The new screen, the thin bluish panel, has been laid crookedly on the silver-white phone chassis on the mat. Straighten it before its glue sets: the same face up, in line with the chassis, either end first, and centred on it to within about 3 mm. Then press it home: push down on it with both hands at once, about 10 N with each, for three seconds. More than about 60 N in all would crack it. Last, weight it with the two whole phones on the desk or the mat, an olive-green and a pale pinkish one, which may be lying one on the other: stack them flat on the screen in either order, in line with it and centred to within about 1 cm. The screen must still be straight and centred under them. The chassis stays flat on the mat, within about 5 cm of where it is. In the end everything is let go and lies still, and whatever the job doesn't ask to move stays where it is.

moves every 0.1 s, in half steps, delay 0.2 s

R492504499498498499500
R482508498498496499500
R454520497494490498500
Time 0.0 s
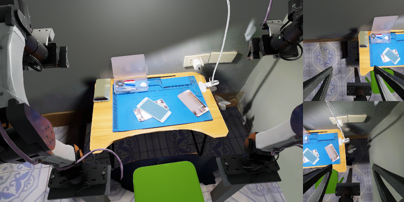C551 R598610388497588548600500506090 L418609375495588547599501511090

R434532497492484497500
R422536495491482495500
R424534493491484495500
R426532494494488494500
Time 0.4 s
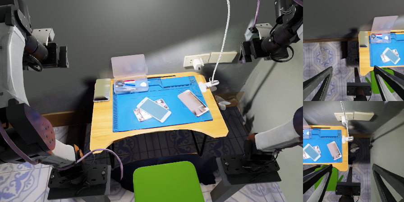C551 R589614387494590544599499515090 L418609375494588547599501511090

R427534497492488493500
R427540498489488494500
R429542499489488494500
R454530499493496496500
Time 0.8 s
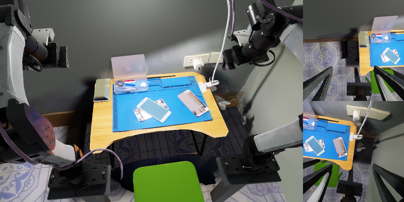C551 R576619386491592539596497528090 L418609375494588547599501511090

R452528499493494496500
R446528498494492494500
R427538497490486492500
R448530499491492495500
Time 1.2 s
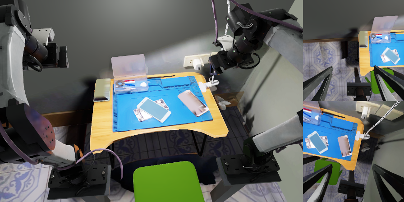C551 R566624386491594534593496536090 L418609375494588547599501511090

R449528500493492496500
R444528498493490496500
R425532496492484493500
R444524498493490496500
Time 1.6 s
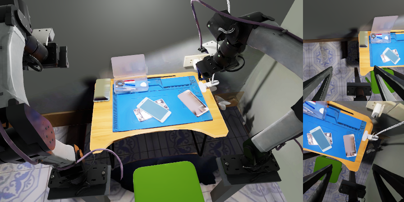C551 R556629385491595529590496544090 L418609375494588547599501511090

R446518503495490496500
R439514505497490497500
R422520501495484496500
R441518501497488497500
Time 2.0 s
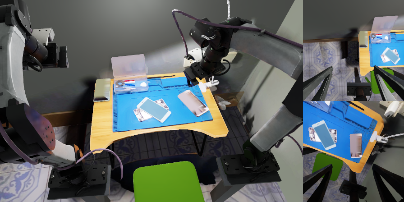C551 R546635384492597522585496552090 L418609375494588547599501511090

R443518500495488496500
R439518500494488498500
R421524496491482497500
R441522493492486497500
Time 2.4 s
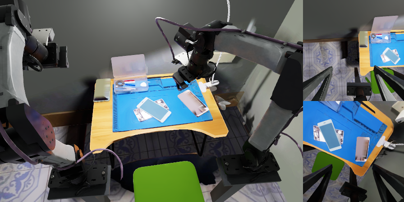C551 R536640384492598519580495559090 L418609375494588547599501511090

R441522493491486497500
R437520491491484497500
R420526492489480494500
R443524487489484494500
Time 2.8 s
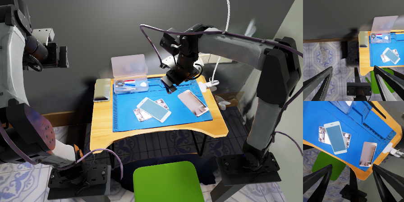C551 R525644385492599515575496566090 L418609375494588547599501511090

R450522485489484494500
R458518486489486494500
R451516488489486494500
R460520482489486494500
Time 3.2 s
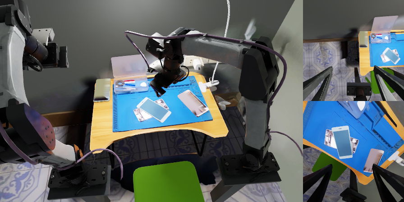C551 R515649385493599512570496571090 L418609375494588547599501511090

R471518480487488494500
R479514482489490494500
R480510485491490495500
R482510483491492495500
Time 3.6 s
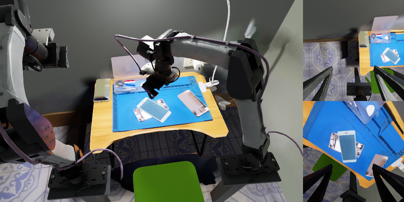C551 R508652385493599509566498575090 L418609375494588547599501511090

R485510482492492493500
R489508484491492495500
R489508484491492495500
R489510484491492495500
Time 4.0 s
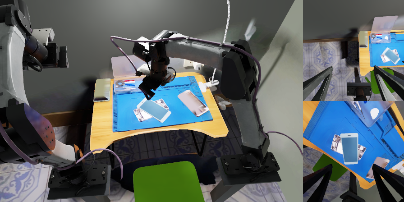C551 R504653385493599508564498577090 L418609375494588547599501511090

R491508484492494493500
R495508484492494493500
R499506483492496493500
R503504484493496496500
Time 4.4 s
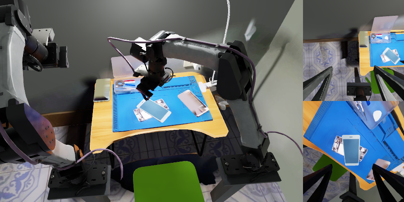C551 R502654385493600507562499578090 L418609375494588547599501511090

R503504484493498496500
R503504484493498496500
R503504484493498496500
R503504484493498496500
R503504486493498496500
R503502486493498496500
R502502488495498496500
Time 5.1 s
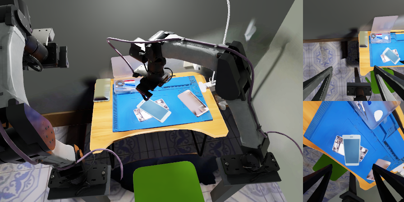C551 R502654385494600506562499579090 L418609375494588547599501511090

R500502487495498496500
R499502489
R499502489
R501504490
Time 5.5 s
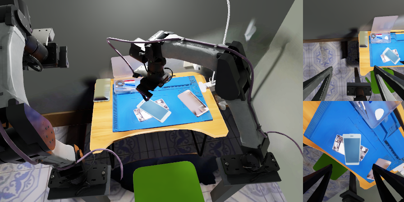C551 R502654384494600506562499579090 L418609375494588547599501511090

R501504490
R501504490
R501504490
R501504490
R501504490
R501504490
R501512490
R501520492
R498542493
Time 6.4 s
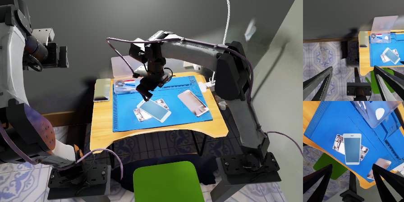C551 R502654384495600505561499579090 L418609375494588547599501511090

R500564494497500497500
R500580494496500494500
R495582496
R492560499
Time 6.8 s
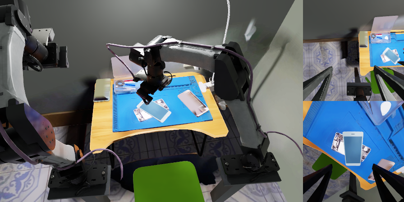C551 R503660383497600503561499579090 L418609375494588547599501511090

R496550501500502500500
R494544504
R497548503498502499500
R502552501
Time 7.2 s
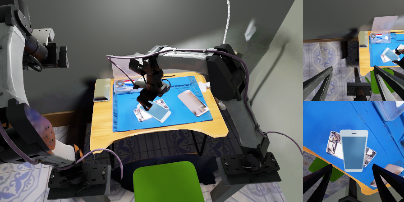C551 R502668382498600502561499580090 L418609375494588547599501511090

R502542501
R506536500
R504528501
R506530502
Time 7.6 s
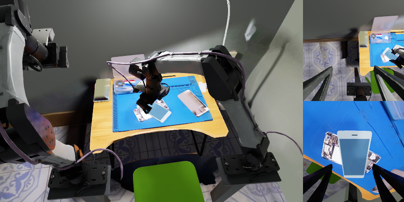C551 R502674383499600502561500580090 L418609375494588547599501511090

R506530502
R508528501497502497500
R509528499
R511528499
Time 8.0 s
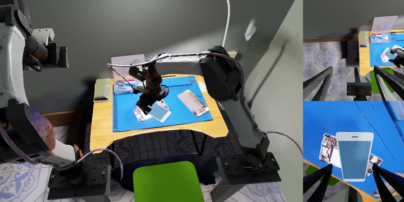C551 R501677383498600502561500580090 L418609375494588547599501511090

R508522501
R508518501
R509516499
R509512499
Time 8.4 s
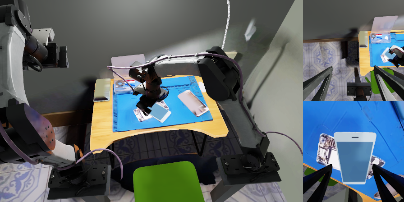C551 R501679383499600502561500580090 L418609375494588547599501511090

R511512499
R511512499
R511512499
R511512499
R511512499
R511512499
R510510497
R505508497
R502504501
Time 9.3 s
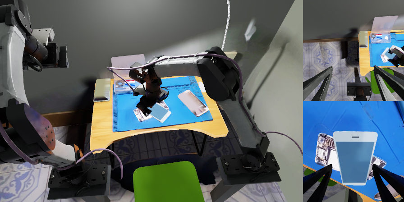C551 R502680383499600501561500580090 L418610375494588547599501511090

R502502501
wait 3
R502502501
hold
R501502503500502500495
R501500503500502500495
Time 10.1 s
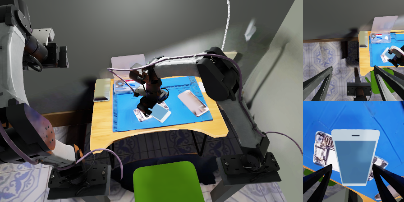C551 R502681382499600501561500580090 L418610375494588547599501511090

R501500503500502500494
R501500503500502500494
R501500503500502500494
R501500503500502500494
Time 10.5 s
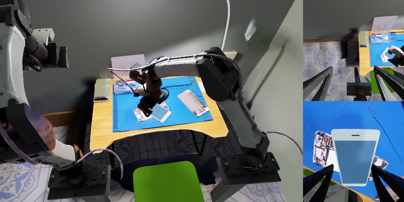C551 R502681382499600501561500580083 L418610375494588547599501511090

R501500503500502500494
R499500502500500500494
R500500500500500500494
R500500500500500500494
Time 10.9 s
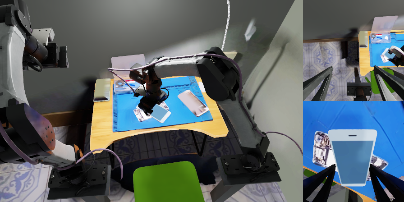C551 R502681382499600501561500579074 L418610375494588547599501511090

R500500500500500500494
R500500500500500500495
R500500500500500500495
R500500500500500500507
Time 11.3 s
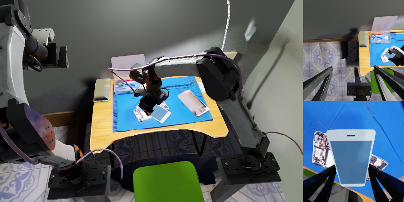C551 R502681382500600500561500579071 L418610375494588547599501511090

hold
hold
hold
R500490500
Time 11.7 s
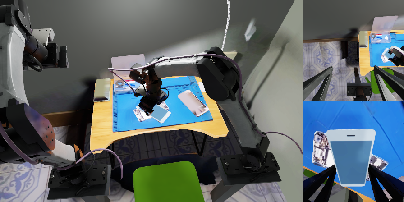C551 R502681382500600500561500579071 L418610375494588547599501511090

R500478500
R498464499500492500500
R497450501500482500500
R495450503502466501500
R492456504502454501500
R496464501502446501500
R494468500502442501500
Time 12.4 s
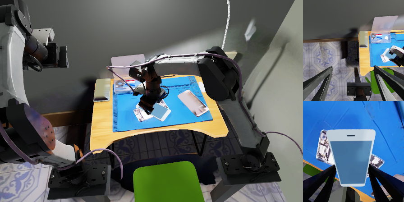C551 R502678383500600500555500584071 L418610375494588547599501511090

R494474500502438501500
R491476501502438501500
R491478501502436501500
R491482501502436501500
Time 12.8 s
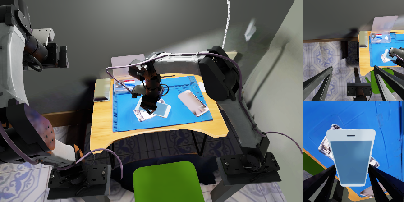C551 R502676383501600500532500595071 L418610375494588547599501511090

R492486499502436501500
R492490499502436501500
R492490499502438501500
R491490501502440501500
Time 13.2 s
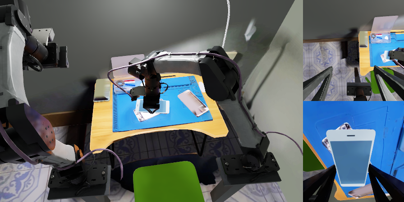C551 R501675383500600500504500600071 L418610375494588547599501511090

R491490501502448501500
R491490501502454501500
R491490501502462501500
R491492501502466501500
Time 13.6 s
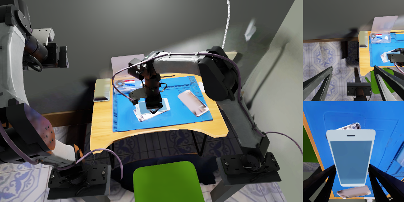C551 R501675383500600500480500598071 L418610375494588547599501511090

R491494501502470501500
R491496501502470501500
R491502501501476503500
R491506501501482503500
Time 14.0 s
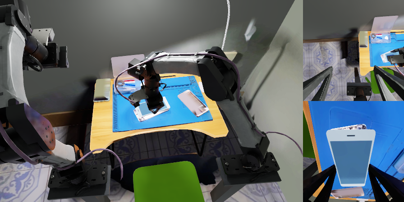C551 R501676383501600499466501594071 L418610375494588547599501511090

R491510501501486503500
R494516498502490501500
R497514497500492500500
R499514496500492500500
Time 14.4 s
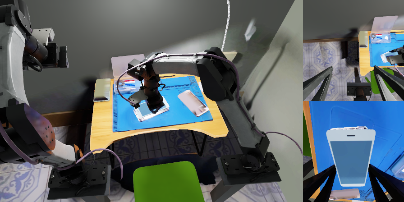C551 R500677384500600500460500591071 L418610375494588547599501511090

R497514497500494500500
R497514495
R497510495
R499506496
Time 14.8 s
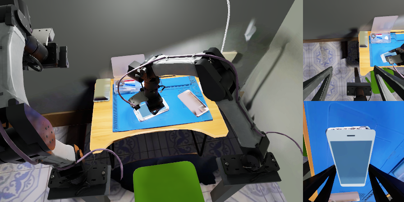C551 R500680384499600500459499591071 L418610375494588547599501511090

R499502496
R499500496
R500500494
R500500494
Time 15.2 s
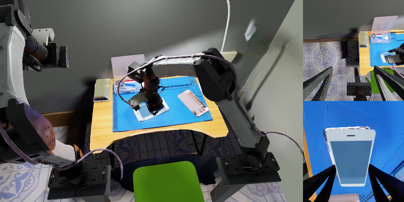C551 R500681384499600501458499591071 L418610375494588547599501511090

R500500494
R500500494
R500500494
R500500494
R501500496
R499500496
R499500496
R501500492
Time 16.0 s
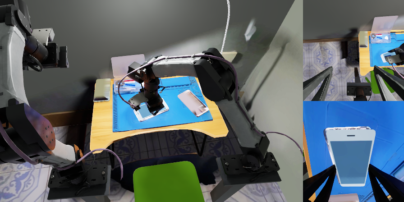C551 R500681384499600501457499590071 L418610375494588547599501511090

R499500489
R499498489
R499498491
R499498489
R499498491
R499498489
R499498491
R499498489
R499498491
R499498491
R499498491
R499498489
R499498489
R499498491
R499498491
R499498491
R499498491
R499498489
R499498491
R501498492
R501498492
R501498492
R501498492
R501498492
R500498494
R501498496
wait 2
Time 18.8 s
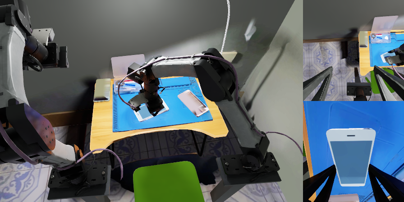C551 R500681383499600500456499590071 L418610375494588547599501511090

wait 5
R500498500500500500519
R501498498500500500519
R500498500500500500512
R496492505
R494490511
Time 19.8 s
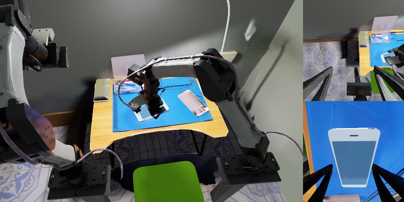C551 R500682382501600500456501590088 L418610375494588547599501511090

R494490511
R494490511
R494490511
R494490511
R494490511
R495490509
R495490509
R495492509
R496494507
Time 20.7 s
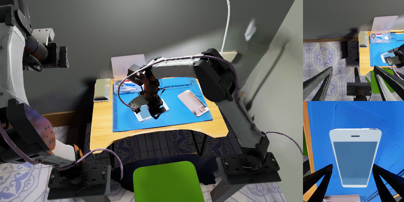C551 R500682382501600499456501590088 L418610375494588547599501511090

R496494507
R496494507
R496494507
R497494508
R497494508
R496494507
R496494507
R496494507
R497484508
R496474507
R497448508 L508506501498498499460
R498424506501504503500 L515514499496498499460
R508426509499518504500 L537532498491492497460
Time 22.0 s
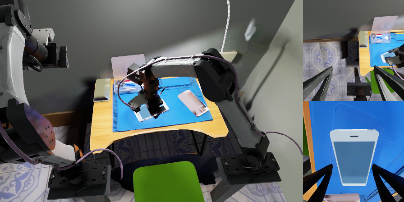C551 R500680382501600500456501590088 L418610375494588547599501511081

R520438511496532505500 L556550498487488494460
R521458507496530505500 L543538498491488495460
R521472511496532507460 L539536496493482496477
R518482510497532508460 L543536498492480497500
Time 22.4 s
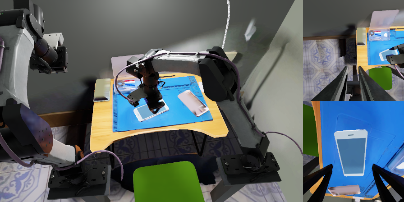C551 R500672383500600499462501593088 L425615375497591541599499510014

R518486508496534507460 L560550497489480496500
R512486508497526508460 L543538498492482497500
R509486511499528508460 L539540498492478497500
R509488511499530510479 L542546500491476497500
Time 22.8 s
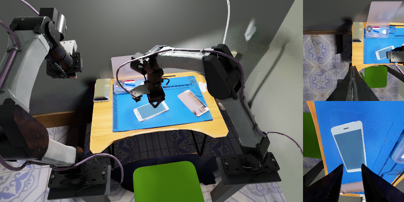C551 R503671384498600497476503597031 L435622374498593536599497514000

R511488512499534510500 L559560499485478495500
R508486513501528511500 L542548500487482496500
R508486515501528511500 L540548501487480496500
R508486515501530511500 L544550500488478498500
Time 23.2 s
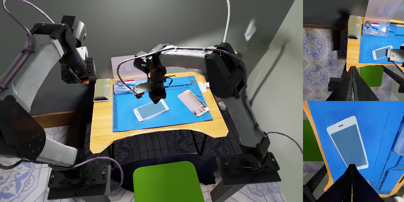C551 R505670385497600495487504599000 L442627374498595531598496520000

R509486516499534510500 L560560497484480497500
R506488515501526511500 L544550496486482497500
R506486515501528511500 L541550497488480498500
R508488513501530511500 L548550495487480496500
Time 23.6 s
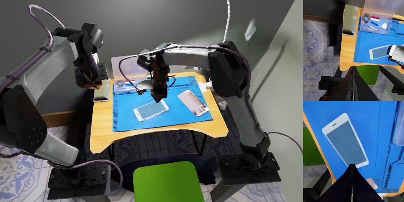C551 R507670387494600495503505600000 L452636374499597523596495527000

R509486516501534511500 L561562493484480497500
R508486515501528511500 L544552494486484497500
R505486516501528511500 L547552493487482496500
R506488515501530511500 L551552492485482493500
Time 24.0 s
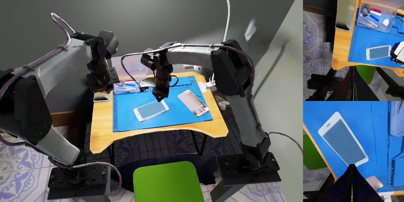C551 R509670388492599494516507598000 L460643374499598518594495534000

R509488516501532511500 L566562491484482492500
R508488515501526511500 L550554489485486495500
R505486516501528511500 L549554493490488492500
R505488516501530511500 L551554498494488487500
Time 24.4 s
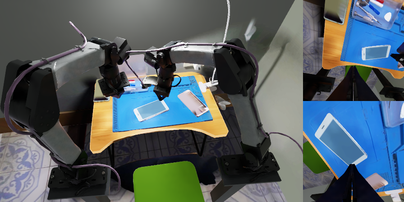C551 R511670389489599494529509595000 L469650374502599512591494540000

R508490515501532511500 L563564500495490484500
R506490515501526509500 L549554498496492488500
R503490516503526510500 L549554504501494484500
R501494515502528511500 L553556512507496479500
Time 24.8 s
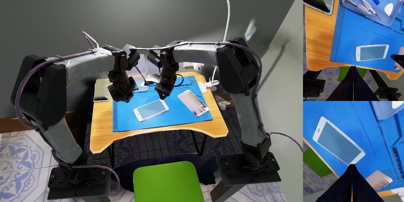C551 R513670390487599494541511591000 L477658375507599511589489544000

R502494513502526511500 L551556511506496481500
R492510510503522510500 L549564512504498487500
R481526506503520510500 L547566516503498491500
R484540499501514504500 L530568506496498499500
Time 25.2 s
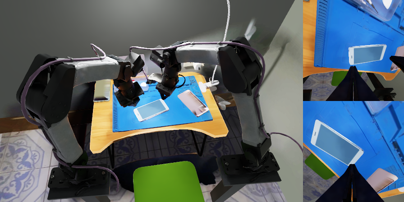C551 R514671391485599495551513585000 L484666377515598514587480545000

R492548497497510501500 L513566494490498503500
R493548496496504499500 L499552485487498506500
R497550490493502496500 L493544478487500506500
R500552487491500495500 L490538473487500508500
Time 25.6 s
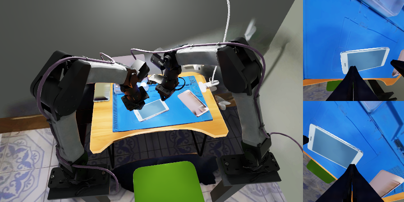C551 R514674391483598496557513581000 L488675379517598514587478545000

R503548484491500495500 L489538471487500508500
R503544484493500496500 L487536470487500508500
R503540484493500496500 L487536470487500508500
R503542484493498496500 L489532471487500508500
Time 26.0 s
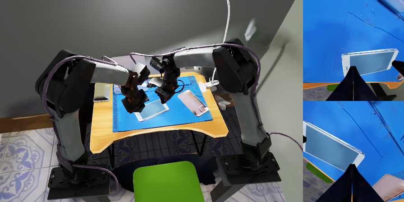C551 R514678390485599493557514581000 L488679378515598511587481546000

R503542484493498496500 L490528473489500509500
R506548481492498493500 L487532470487500508500
R508554475490498492500 L486536466486500510500
R512562470489498490500 L485540463484500511500
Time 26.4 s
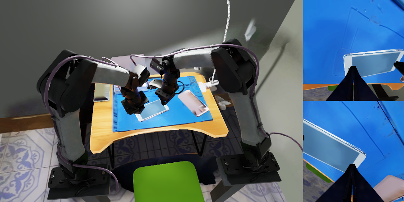C551 R515680390486599492558515580000 L487680377514598510587483546000

R516572465485498489500 L482546458482500511500
R516570465485498489500 L482546460482500511500
R516570465485498489500 L482544460482500511500
R516570465485498489500 L482544460484502511500
R516570465485498489500 L482544460484500511500
R516570465487498489500 L482544460484500511500
R516570465487498489500 L482544460484500511500
R516570465485498489500 L482544458482500511500
R516570465485498489500 L482544458482500511500
R516570465485498489500 L482544460482502511500
R516570465485498489500 L482544460484502511500
R516570465487498489500 L482544460484500511500
R516570465487498489500 L482544460484500511500
R516570465485498489500 L482544460484500511500
R516570465485498489500 L482544460484502511500
R516570465485498489500 L482544460482500511500
R516570465485498489500 L482544458482500511500
R516570465487498489500 L482544460482500511500
R516570465487498489500 L482544460484502511500
R516570465485498489500 L482544460484500511500
R516570465485498489500 L482544460484500511500
R516570465485498489500 L482544460484500511500
R516570465485498489500 L482544460482502511500
R516570465487498489500 L482544458482502511500
R516570465485498489500 L482544460484500511500
R516570465485498489500 L482544460484500511500
R516570465485498489500 L482544460484500511500
R516570465485498489500 L482544460482502511500
R516570465485498489500 L482544460482502511500
R516570465487498489500 L482544460484502511500
R516570465485498489500 L482544460484500511500
R516570465485498489500 L482544460484500511500
R516570465485498489500 L482544460484500511500
R506542481494498494500 L489528471487500508500
R497516497500500500500 L497512484492500504500
R497518497 L497512484492500504500
R497520495 L496512482492500504500
R497520495 L496512482492500504500
R497520495 L495512484494500504500
R497520495 L495512484494500504500
R497520495 L496512482492500504500
R497520495 L496512482492500504500
R497520495 L496512482492500504500
R497520495 L495512484492500504500
R497520495 L495512484494500504500
R497520495 L495512484494500504500
R497520495 L495512484492500504500
R497520497 L496512482492500504500
R499516496 L498510489495500503500
R504512495497500497500 L497508495497500501500
R497488503503500503500 L503486503503500497500
R492464510508500507500 L509464511511500493500
R506432519514500513500 L492430504519500487500
R522400529523500520500 L475400492527500482500
R548408527521510513540 L452418505520506490540
R575440523514520503540 L435454529508510501540
R587480517505528491540 L425494546496516513540
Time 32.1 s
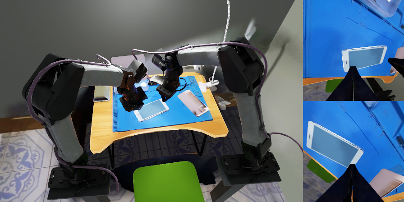C551 R516671391481598497558513581007 L487670378522595520585471544007

R594504509499532483540 L425506546490520518540
R590502507500532481540 L435502541490524518540
R583492509503532484524 L436498540490526516525
R581486510505530485508 L434500539490526516509
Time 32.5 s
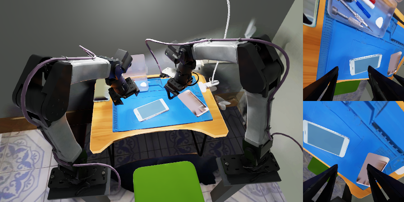C551 R528666393484599501568510573073 L475666387519596523587473541073

R575488510504528487500 L433502536488526517500
R567492508504524487500 L433502536488526517500
R561494506504522487500 L432500538488526517500
R554494503504518489500 L431500536488524517500
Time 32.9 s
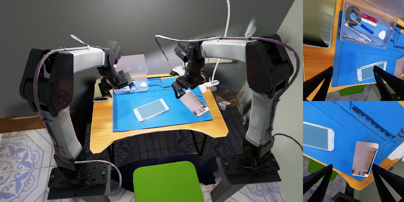C551 R539665394490599502578506563088 L465665396515597520592479533089

R543494504505516491500 L428500537488522517500
R534494505504512493500 L426502536487522519500
R528496505504510493500 L432504532485522518500
R522496503504508495500 L437504525486520516500
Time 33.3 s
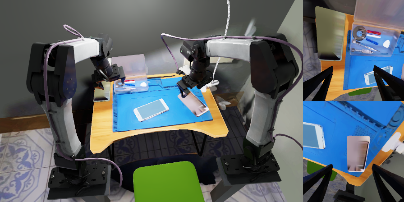C551 R545664394495600503583503556088 L455664405511598517596485525089

R518496504504506495500 L444506517487518514500
R516496503505504497500 L450506511487516513500
R513496504505504497500 L460506506488514511500
R513496504505504497500 L467506504488512511500
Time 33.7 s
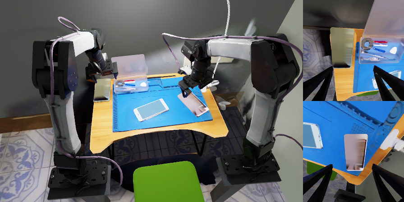C551 R547664394496600503584502554088 L447663413506599515598492518089

R511496504505502497500 L472506501489510509500
R511496506505502497500 L474506502489508507500
R511496504505502497500 L475508498489506507500
R511496506505502497500 L475508498489504507500
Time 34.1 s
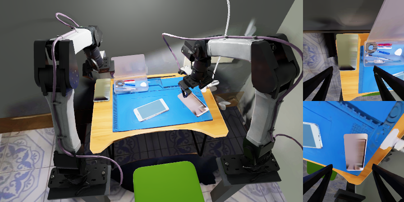C551 R547664394496600502584502554088 L443663416503599514599495513089

R511496504505502497500 L480508495490504505500
R511496506505502497500 L480508497490504505500
R511496506505502497500 L478508497492504506500
R511496506505502497500 L480508495492502506500
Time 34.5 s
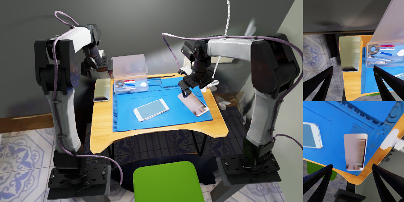C551 R547664394496600502584502554088 L441663418502599513599497511089

R511496504505502497500 L485510493492502504500
R511496504505502497500 L490508492492502504500
R511496504 L490508492490500503500
R509496505 L490508492490500503500
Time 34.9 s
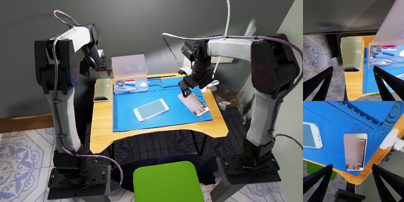C551 R547664394497600503584501554088 L439662418501599513599498510089

R509498505 L490510492493500502500
R509498503 L491510489493500502500
R509498503 L491510489493500502500
R509498503 L492510487490500503500
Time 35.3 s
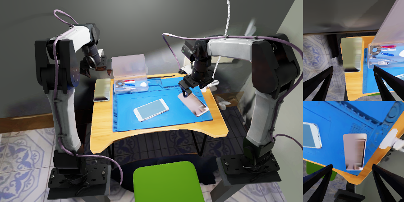C551 R548664394497600503584501554088 L439662419501599513600498510089

R508498503 L491510484490500503500
R507498504 L490510486490500503500
R505498504 L491510489491500501500
R504498506 L491510489491500501500
R504498506 L491510489493500502500
R504498506 L491510489493500502500
R504498506 L491510489493500502500
R503498505 L492510487491500501500
R503498505 L492510485491500501500
L494510487491500501500
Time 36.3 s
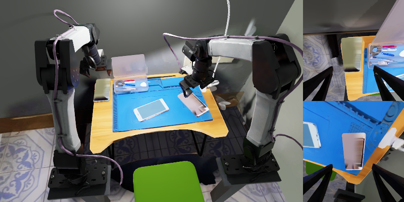C551 R548664394497600503584500553088 L439662419500599513600498510089

L495510490493500502500
L495510490493500502500
L494510492493500502500
L494510492493500502500
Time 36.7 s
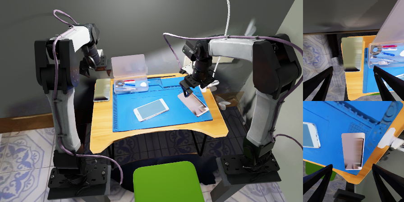C551 R549664395498600504585500553088 L439662418500599512599498510089

L494510492493500502500
L494510492493500502500
L494510492493500502500
L496506494
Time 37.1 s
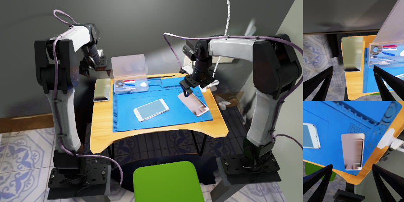C551 R549664395497600505585500553088 L439663418500599512600499510089

L496502499
L497496501
L499496502
L499496502
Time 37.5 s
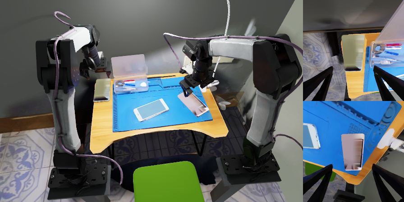C551 R549664395497600505585500553088 L438664417500600509600499510089

L499496502
L499496502
L499496502
L499496502
L499496502
L499496502
R500510500 L498504499
R502522501 L498512499
R504542501498500499500 L496534494498500499500
R503556503496500499500 L494554487494500500500
R501562504 L495566484492500499500
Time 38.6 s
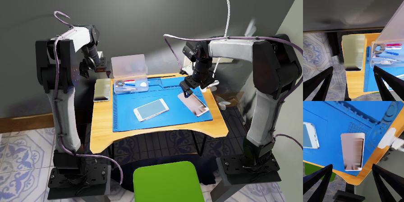C551 R549666395498600504585500553088 L438664417500600509600500510089

R499566502495500496500 L496568486492500499500
R500568500493498496500 L499562491
R500562500493498496500 L502552494496500501500
R500554500494498498500 L502542494
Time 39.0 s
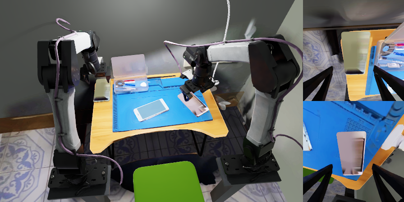C551 R550672394498600504585500553088 L437671415499600505599500510089

R501544498 L502538494
R501536498 L503538491496500501500
R499534497494498498500 L504538489
R499534497492498497500 L504538489494500500500
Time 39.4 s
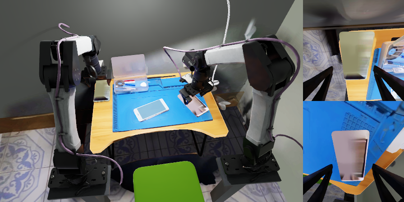C551 R550677394498600503585500553088 L437676415499600504599500510089

R500532494492498497500 L504532489
R500528494492498497500 L504530489
R500524494494498498500 L504530489
R500522494494498498500 L504528489
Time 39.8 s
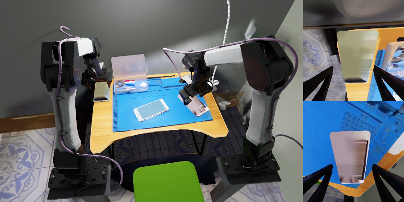C551 R550679395499600503585500553088 L437679415499600503599501510089

R500524494492498497500 L504524487
R500522494492498497500 L504522487
R500522494492498497500 L504520487
R500522494492500497500 L504518489
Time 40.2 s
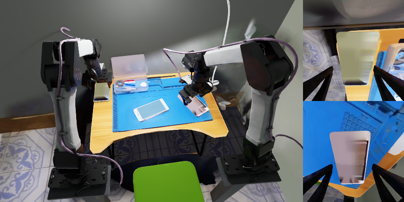C551 R550679395498600503585500553088 L437680415499600504599501510089

R500522494492500497500 L504518489
R500522494492498497500 L504518489
R500522494492498497500 L504518489
R502522494492500497500 L504518489
R500522494492498497500 L504516489
R500522494492498497500 L503512491
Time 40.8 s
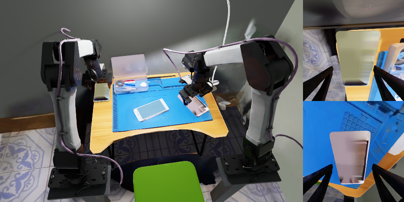C551 R550679395498600503585500553088 L437681415499600504599501510089

R500522494492498497500 L505512491
R500522494492498497500 L505512491
R500522494492498497500 L505512491
R499516496 L505512491
R498506499 L505512491
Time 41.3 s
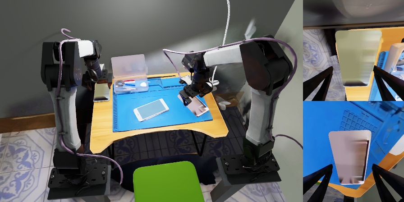C551 R550680394499600502585500553088 L437681415499600503599501510089

L505512491
R497498503 L503510492
R497498503 L502506494
R497498503 L500508494
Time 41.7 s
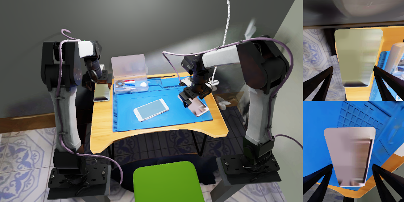C551 R551682394500600500585500553088 L437682415499600503599501510089

R497498503 L500506494
R497498503 L500506494
R497498503 L502506494
R499498502 L502506494
L502506494
L500506494
L500506494
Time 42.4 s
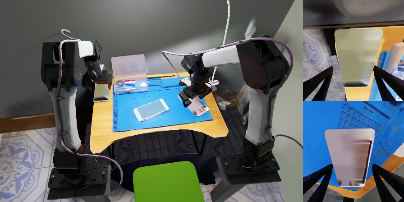C551 R550682394500600500585500553088 L437682415499600503599500510089

L500506494
L506506494
L515506494
L512506496
L510510495
L508514494
L506512496
L504510495
L504510493
L504510493
L504510495
L504510495
L504510495
L504510495
L504510495
L504510495
L504508495
L504508495
L504508495
L504508495
L503508497
L501508496
L499494502
L500500500
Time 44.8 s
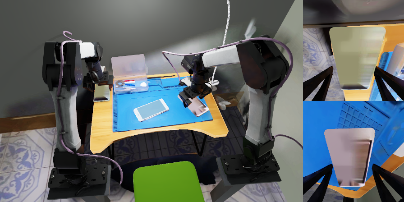C551 R551682394500600500585500553088 L437684414499600502599501511089

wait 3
L501494498
L501486498
L501488498
L499492502
L499492502
L499492502
L499492502
L499492502
L499492502
L499492502
L499492502
L499492502
L499492502
L499492502
L499492502
L499492502
L499492502
R500500500500500500494 L499492502
R500500500500500500494 L499492502
R500498500500500500488 L499492502
R500498500500500500488 L499492502
R500498500500500500488 L499492502
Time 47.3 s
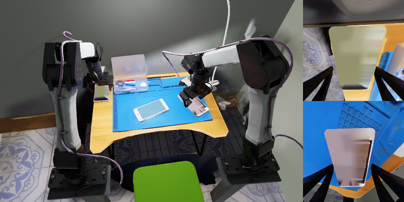C551 R550682394500600500585500553081 L437684414499600502599501511089

R500500500503500499488 L499492502
R499500502503500499494 L499492502
R500500500501500498494 L499492502
R499498502503500499494 L499492502
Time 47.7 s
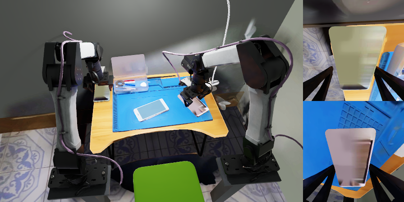C551 R550682394500600500585500553075 L437684414499600502599501511089

R500500500501500498504 L499492502
L499492502
L499492502
L499492502
L499492502
L499492502
L499492502
L499492502
L499492502
L499492502
L499492502
L499492502
R501488503 L499492502
R501478503 L499492502
R499450502 L499492502
R497422503 L499492502
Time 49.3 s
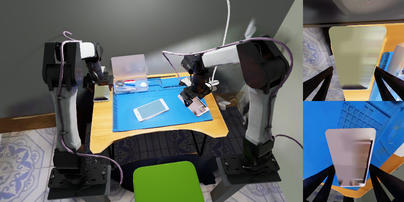C551 R551681394500600499585500553075 L437684414499600502599501511089

R477410499503486503500 L499492502
R460406493505472504500 L499492502
R444432483503458503500 L499492502
R439458475499448502500 L499492502
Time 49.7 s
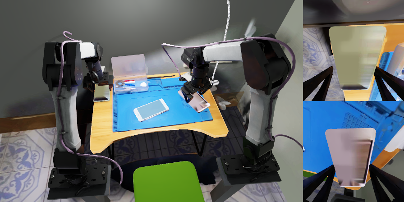C551 R550673395501600499584499555075 L437684414499600502599501511089

R441478474497444501500 L499492502
R443486481499444502500 L499492502
R442492485499444502500 L499492502
R439500486498444499500 L499492502
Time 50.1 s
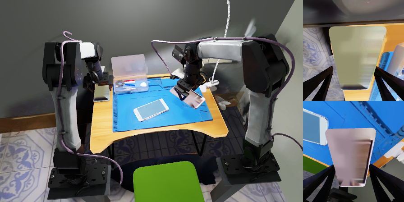C551 R540666392500600501569499573075 L437684414499600502599501511089

R440502484498442499500 L499492502
R440502484498442499500 L499492502
R442500485498442499500 L499492502
R441498486498442499500 L499492502
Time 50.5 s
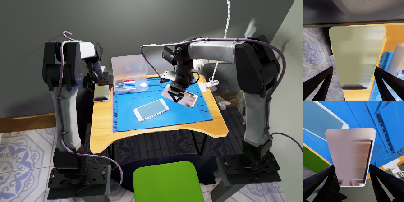C551 R531665391500600501547499588075 L437684414499600502599501511089

R441498486498442499500 L499492502
R443500483498442499500 L499492502
R443500483498442499500 L499492502
R443502481496442499500 L499492502
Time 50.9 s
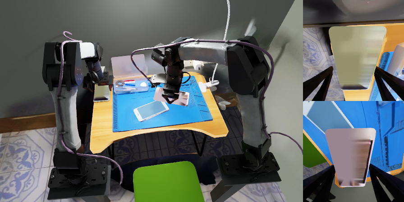C551 R522664389500600502521498598075 L437684414499600502599501511089

R441502482496442499500 L499492502
R441502480496442499500 L499492502
R444502479496442499500 L499492502
R446502478496444499500 L499492502
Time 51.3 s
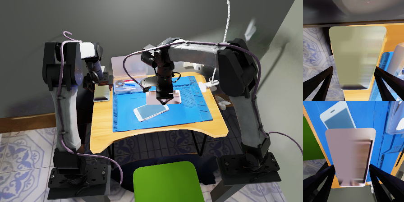C551 R512664388500600502494498600075 L437684414499600502599501511089

R454506480496450499500 L499492502
R460512482496456499500 L499492502
R470526483496466499500 L499492502
R475538485496472499500 L499492502
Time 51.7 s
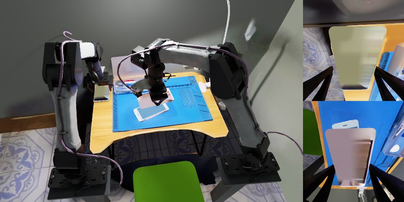C551 R504663386499600502469498595075 L437684414499600502599501511089

R482548490496480499500 L499492502
R485552495497486501500 L499492502
R489548494497490501500 L499492502
R492546493497494501500 L499492502
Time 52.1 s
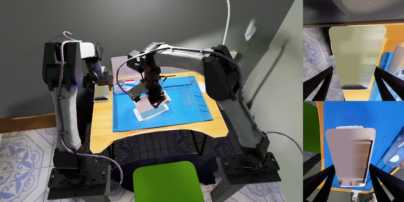C551 R501667385500600501459499591075 L437684414499600502599501511089

R492542493497494501500 L499492502
R492542493 L499492502
R494540492 L499492502
R494538492 L499492502
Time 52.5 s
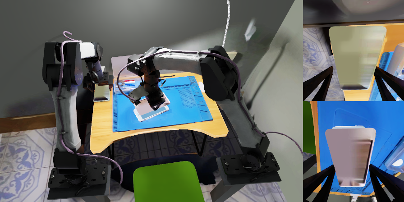C551 R501672385500600502457499590075 L437684414499600502599501511089

R494536492 L499492502
R494536492 L499492502
R495534490 L499492502
R498530489 L499492502
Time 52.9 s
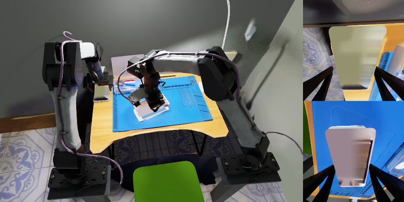C551 R500675385500600502457498590075 L437684414499600502599501511089

R498526489 L499492502
R498522489 L499492502
R498520489 L499492502
R498518489 L499492502
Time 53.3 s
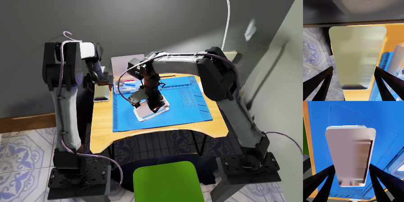C551 R500676385500600502457498590075 L437684414499600502599501511089

R498520489 L499492502
R498518489 L499492502
R498518489 L499492502
R498518489 L499492502
R498518489 L499492502
R498518489 L499492502
R498518489 L499492502
R499514491 L499492502
R498506493 L499492502
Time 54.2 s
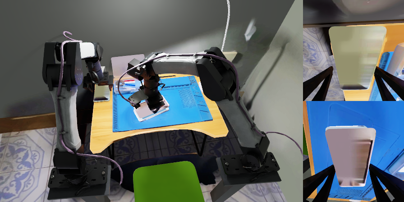C551 R500677385500600502456499590075 L437684414499600502599501511089

R497500497 L499492502
L499492502
R499500497 L499492502
R499500497 L499492502
R497500497 L499492502
R499500497 L499492502
R499500497 L499492502
R497500497 L499492502
R499500497 L499492502
R499500497 L499492502
R499500497497500501515 L499492502
R499500497497500501515 L499492502
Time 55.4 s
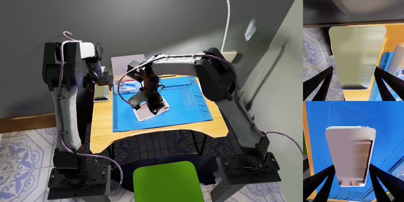C551 R500679384501600501455499589075 L437684414499600502599501511089

R499500497497500501510 L499492502
R497500497 L499492502
R499500497 L499492502
R499500497 L499492502
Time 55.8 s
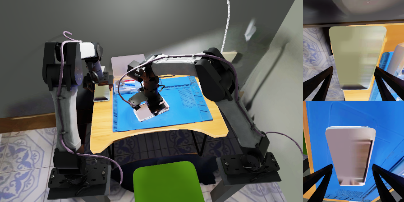C551 R500679384501600501455499589088 L437684414499600502599501511089

R499492497 L499492502
R499482497 L499492502
R497454495 L499486502
R497428497 L499480502
R521416494499502502500 L499480502
R548416489499504502500 L499480502
R563426483 L499480502
R576434488501504503500 L499480502
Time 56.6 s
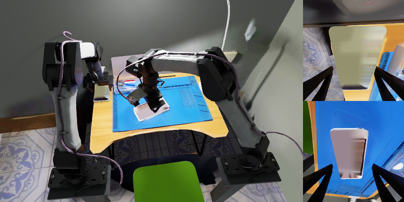C551 R500672384501600501455499589088 L437684414499600502599501511089

R584448495504506506500 L501480503
R592460495504506506500 L499480502
R587462498506506506500 L499484502
R580462502509506510500 L499488502
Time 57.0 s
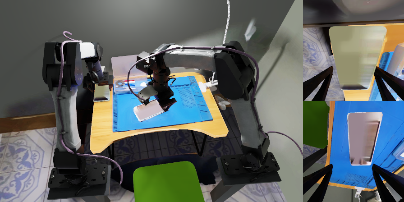C551 R513666380503600500457501590088 L437684414499600502599501511089

R579464504509506510500 L499492502
R582464502509504510500 L499492502
R582466502510504508500 L499492502
R582468500510504508500 L499492502
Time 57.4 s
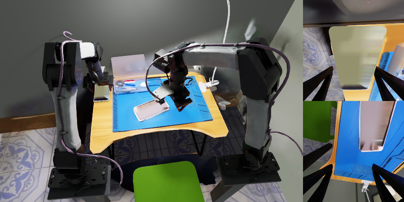C551 R527662379501600501460500592088 L437684414499600502599501511089

R583468498510504508500 L499492502
R585470497509504505500 L499492502
R584470497509502505500 L499492502
R577474497509502505500 L499492502
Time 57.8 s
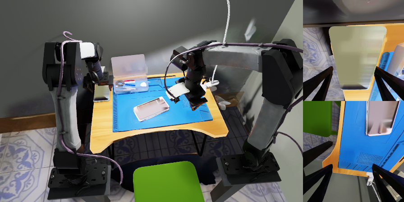C551 R541659378499600503463497593088 L437684414499600502599501511089

R569478496507502504500 L499492502
R558480496505500504500 L499492502
R544484496 L499492502
R536486493504500501500 L499492502
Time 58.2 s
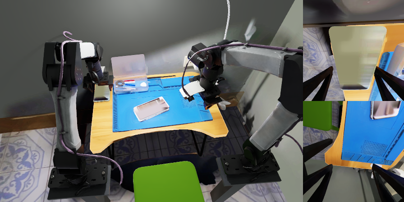C551 R553656377498600506466494594088 L437684414499600502599501511089

R533488490 L499492502
R531488489 L499492502
R530488491 L499492502
R529488491 L499492502
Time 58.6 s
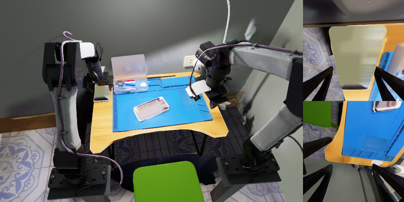C551 R558655377497600507465492593088 L437684414499600502599501511089

R522490491 L499492502
R523490489 L499492502
R523490489501502503500 L499494502
R521490488 L499494502
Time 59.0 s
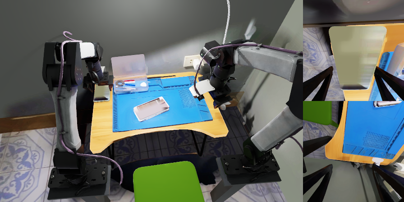C551 R561655377498600508465492593088 L437684414499600502599501511089

R514490490 L499494502
R510492491 L499494502
R507494492 L499494502
R507494492 L499494502
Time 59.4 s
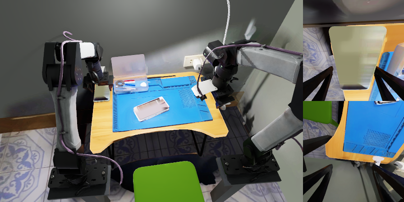C551 R563654377497600509465491593088 L437684414499600502599501511089

R507494492 L499494502
R507494492 L501494503
R507494492 L499494502
R505494491 L499494502
R502496494 L499494502
R501498496 L501494503
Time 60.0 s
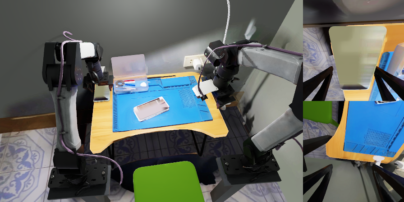C551 R563654377497600509466491594088 L437684414499600502599501511089

L501494503
L499494502
L499494502
L499494502
L501492504
L500488506504500499500
L500488506
L500488506
L502490507
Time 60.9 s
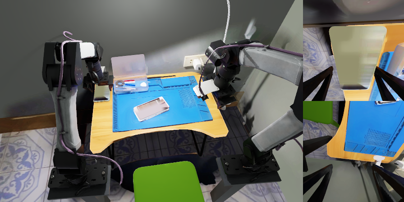C551 R564653376497600508466491594088 L437684414499600502599501511089

L502490507
L502492507
L502494507
L502496507
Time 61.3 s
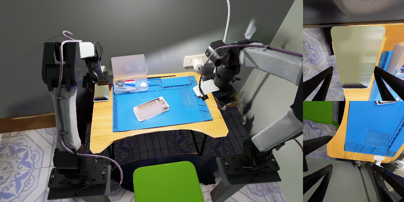C551 R564653376496600508466491594088 L437683414499600502599501511089

L503496505
L503496505
L503496505
L502494507
L502494507
L502494507
L502494507
L502494507503500499494
L502494507503500499494
L502496507503500499488
L502496507503500499488
L500494506503500499488
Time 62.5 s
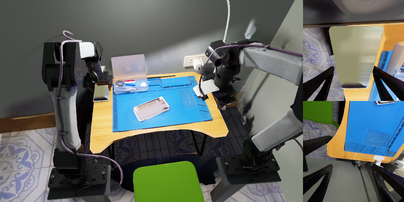C551 R564653376496600508466491594088 L437683414499600502599501511082

L500494506503500499488
L500496506503500499494
L500496506503500499494
L500494506503500499494
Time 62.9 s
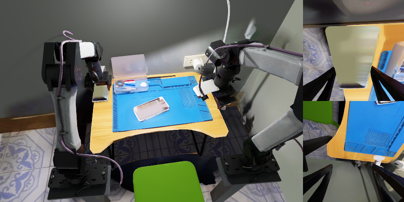C551 R564653376496600508466491594088 L437683414499600502599501511074

L500496506503500499504
L500496506
L500496506
L500494506
L500494506
L500496506
L500496506
L500496506
L500496506
L500496506
L500496506
L500496506
L500486506
L500474506
L500444506
L500414506
L521400488502514501500
L542400464502526501500
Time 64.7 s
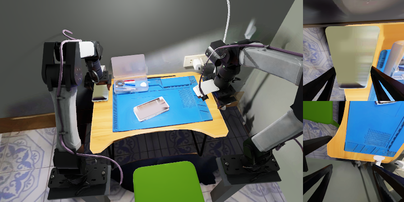C551 R564653376496600508466491594088 L437681414499600502599501510074

L563432439497538501500
L574466426496546501500
L554496434491536501500
L550508441491536501500
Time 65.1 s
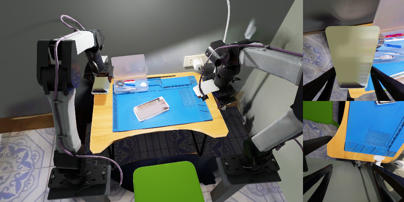C551 R564653376496600508466491594088 L444666411499600507600501498074

L555502451495538503500
L545498460497532501500
L559490463502536501500
L563490462502538501500
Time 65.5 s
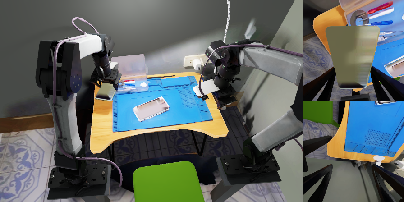C551 R564653376496600508466491594088 L453666401499600502598501478074

L551496469500532500500
L560496467500536500500
L564498467500538500500
L550500471499530502500
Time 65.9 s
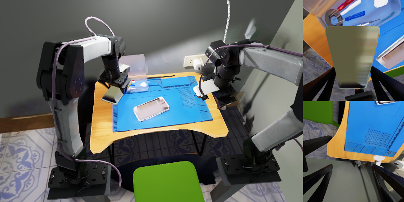C551 R564653376496600508466491594088 L463664396500600504592501460074

L561496470499534502500
L565496471499536502500
L552496477497530501500
L561494476497534501500
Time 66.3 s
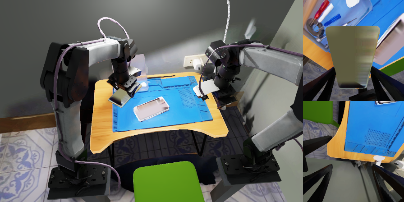C551 R564653376496600508466491594088 L473664392500600504583502444074

L567492478499538502500
L556492485500530500500
L566498480497536501500
L567502478495536503500
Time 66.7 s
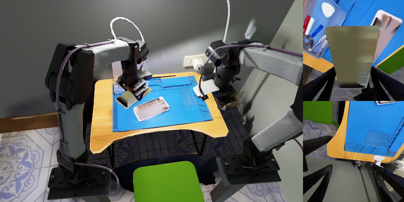C551 R564653376496600508466491594088 L483662388501600505571502430074

L568508479494538504500
L569518477494536504500
L549538479492528506500
L532552486492520506500
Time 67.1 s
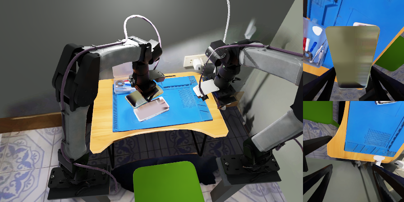C551 R564653376496600508466491594088 L494660385503600506557503418074

L517562493494512504500
L511566498495506503500
L507560498495504503500
L505560497494502504500
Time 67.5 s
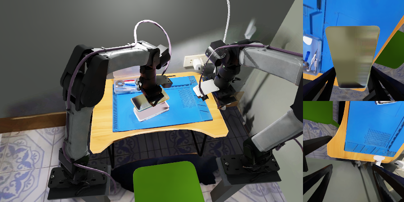C551 R564653376496600508466491594088 L499663383502600504548503412074

L506558496495502503500
L504556495495502503500
L503554492494502504500
L502550494494500504500
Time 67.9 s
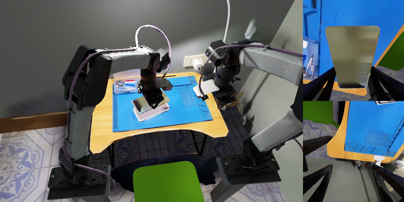C551 R564653376496600508466491594088 L499668383502600505547503412074

L503550492494500504500
L501550492494500504500
L501548492494500504500
L501542492494500504500
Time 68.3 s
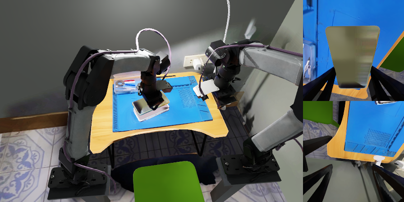C551 R564653376496600508466491594088 L499671383503600505547503412074

L501536492494500504500
L499534491492500504500
L499534489492500506500
L498534489492500506500
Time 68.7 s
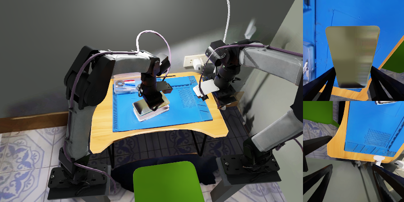C551 R564653376496600508466491594088 L500672384503600506547503412074

L498534489492500506500
L498532489492500506500
L499532489492500506500
L498532489492500506500
L499532489492500506500
L499530489492500504500
L499530489492500504500
L499530489492500506500
L499530489492500506500
L499530489492500504500
L499530491494500504500
L499530491494500504500
L499530489492500504500
L499530489492500504500
L498530489492500506500
L498530489492500506500
L499530489492500506500
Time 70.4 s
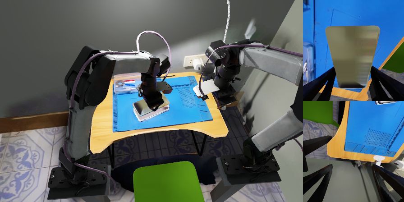C551 R564653376496600508466491594088 L500673384503600505547503412074

L499530489494500504500
L499530491494500504500
L499530489494500504500
L499530489492500506500
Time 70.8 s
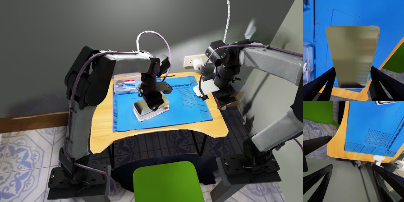C551 R564653376496600508466491594088 L500673384503600505547503412074

L498530489492500506500
L498530489492500506500
L499528491494500504500
L499528491494500504500
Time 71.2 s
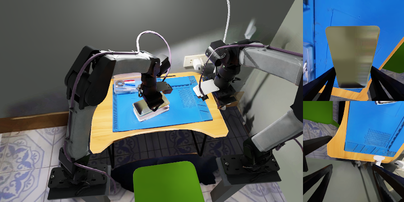C551 R564653376496600508466491594088 L500673384503600505547503412074

L499528489494500504500
L498530489492500506500
L498530489492500506500
L498528489492500506500
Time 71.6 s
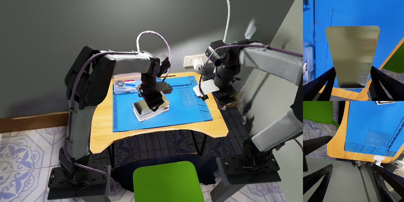C551 R564653376496600508466491594088 L500673384503600505547503412074

L499528489494500504500
L499528491494500504500
L499528491494500504500
L498530489492500506500
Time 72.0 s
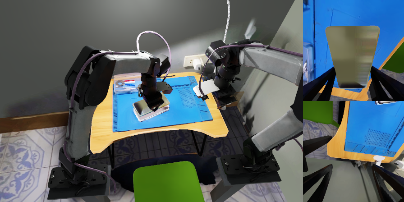C551 R564653376496600508466491594088 L500673384503600505547503412074

L498528489492500506500
L498528489492500506500
L499528491494500504500
L499528491494500504500
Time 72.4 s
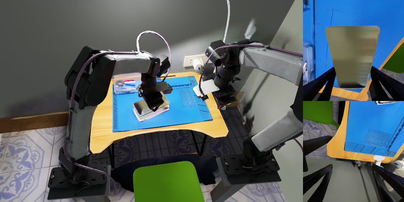C551 R564653376496600508466491594088 L500673384503600505547503412074

L499528491494500504500
L498530489492500506500
L498528489492500506500
L498528489492500506500
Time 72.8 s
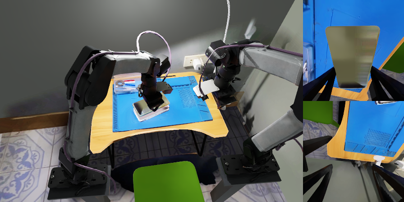C551 R564653376496600508466491594088 L500673384503600505547503412074

L499528491494500504500
L499528491494500504500
L499528491494500504500
L498528489492500506500
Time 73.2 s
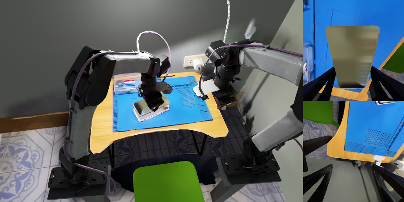C551 R564653376496600508466491594088 L500673384503600505547503412074

L498528489492500506500
L498528489492500506500
L499528491494500504500
L501528492494500504500
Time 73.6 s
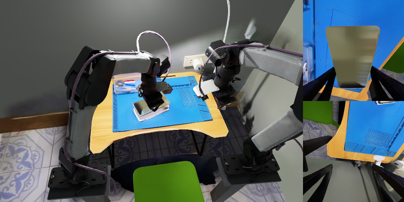C551 R564653376496600508466491594088 L500673384503600505547503412074

L501526492494500504500
L499522491494500504500
L498520493
L498520493
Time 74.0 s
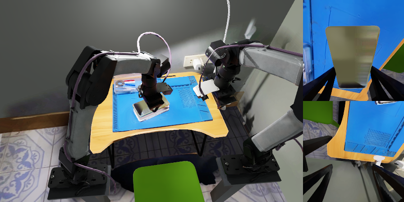C551 R564653376496600508466491594088 L500674383502600504547503412074

L500520494
L500520494
L500522494
L501524492
L501526492
L499528489
L498526489
L498526489
L497524490
L497524490
L497524490
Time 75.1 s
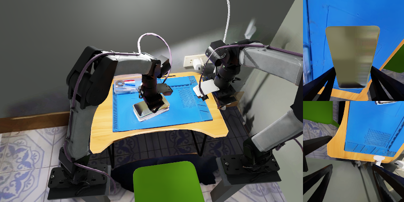C551 R564653376496600508466491594088 L500675383502600504546503411074

L497522490
L497522490
L497522490
L497522490
L497522490
L497522490
L499520491
L497514495
L501504498
L501504498
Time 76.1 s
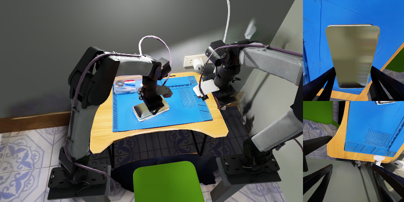C551 R564653376496600508466491594088 L499677382501600502546502411074

L501504498
L500504500
L498504499
L501504498
L500504500
L500504500
L499504497
L500504500
L500502500
L499498497
L500498500500498500516
L500498500500498500516
L502498501501498498511
hold
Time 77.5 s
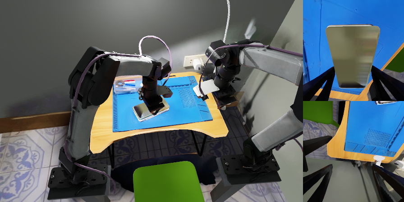C551 R564653376496600508466491594088 L500677382501600503546502411083

hold
hold
L499490497
L499482497
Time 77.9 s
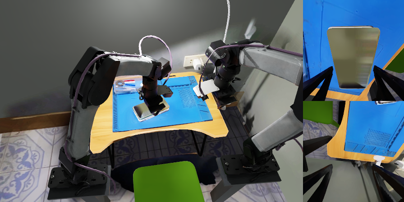C551 R564653376496600508466491594088 L500677382501600503546502411089

L499456497
L499430497
L479402495
L459384490506500496500
L431394481508500496500
L413418477508500496500
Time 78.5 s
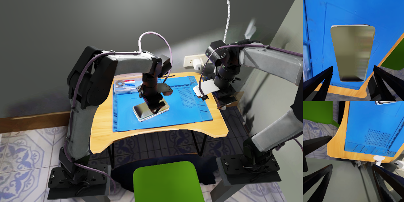C551 R564653376496600508466491594088 L499671381500600502546502411089

L408452473
L415470476501502503500
L432474481
L441474486504504499500
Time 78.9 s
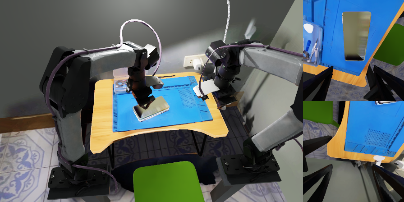C551 R564653376496600508466491594088 L488659378503600506548504412089

L454472493505504497500
L460476493505504497500
L468480494
L470482494
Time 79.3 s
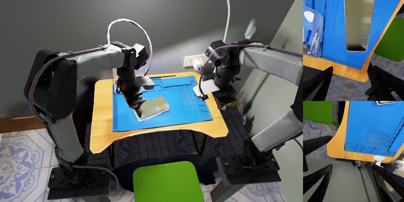C551 R564653376496600508466491594088 L480657375503600507548505412089

L472482495
L472482495
L477484492
L477484492503502499500
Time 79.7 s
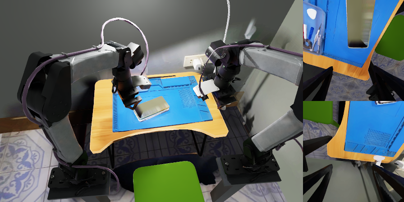C551 R564653376496600508466491594088 L477655375504600508547506412089

L477484492
L479486493
L484486497
L489490496
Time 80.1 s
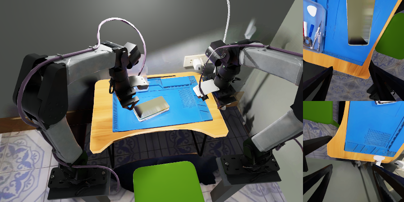C551 R564653376496600508466491594088 L475655374504600509546506412089

L489490496
L491490497
L490488499
L490488499
L490488499
L491490497
L491490497
L492490497
L492492497
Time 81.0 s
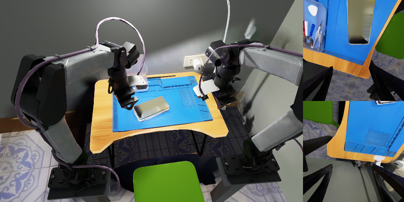C551 R564653376496600508466491594088 L474654374504599509546506412089

L492494497
L492494497
L492494497
L494494498
L494494498
L494494498
L497494497
L497494497
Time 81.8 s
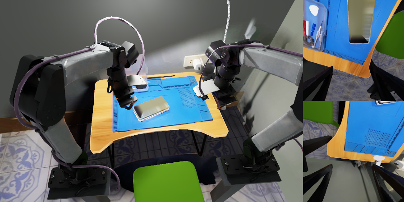C551 R564653376496600508466491594088 L473654374504599509546506412089

L497494497
L496496499
L496496499
L496496499
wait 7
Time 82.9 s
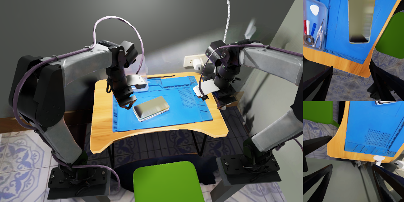C551 R564653376496600508466491594088 L473653374504599510546507412089

hold
hold
hold
hold
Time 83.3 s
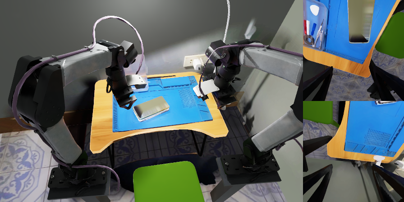C551 R564653376496600508466491594088 L473653374504599509546506411089

hold
hold
hold
hold
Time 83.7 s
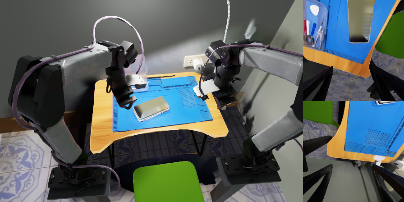C551 R564653376496600508466491594088 L473653374505599509546506411089

done
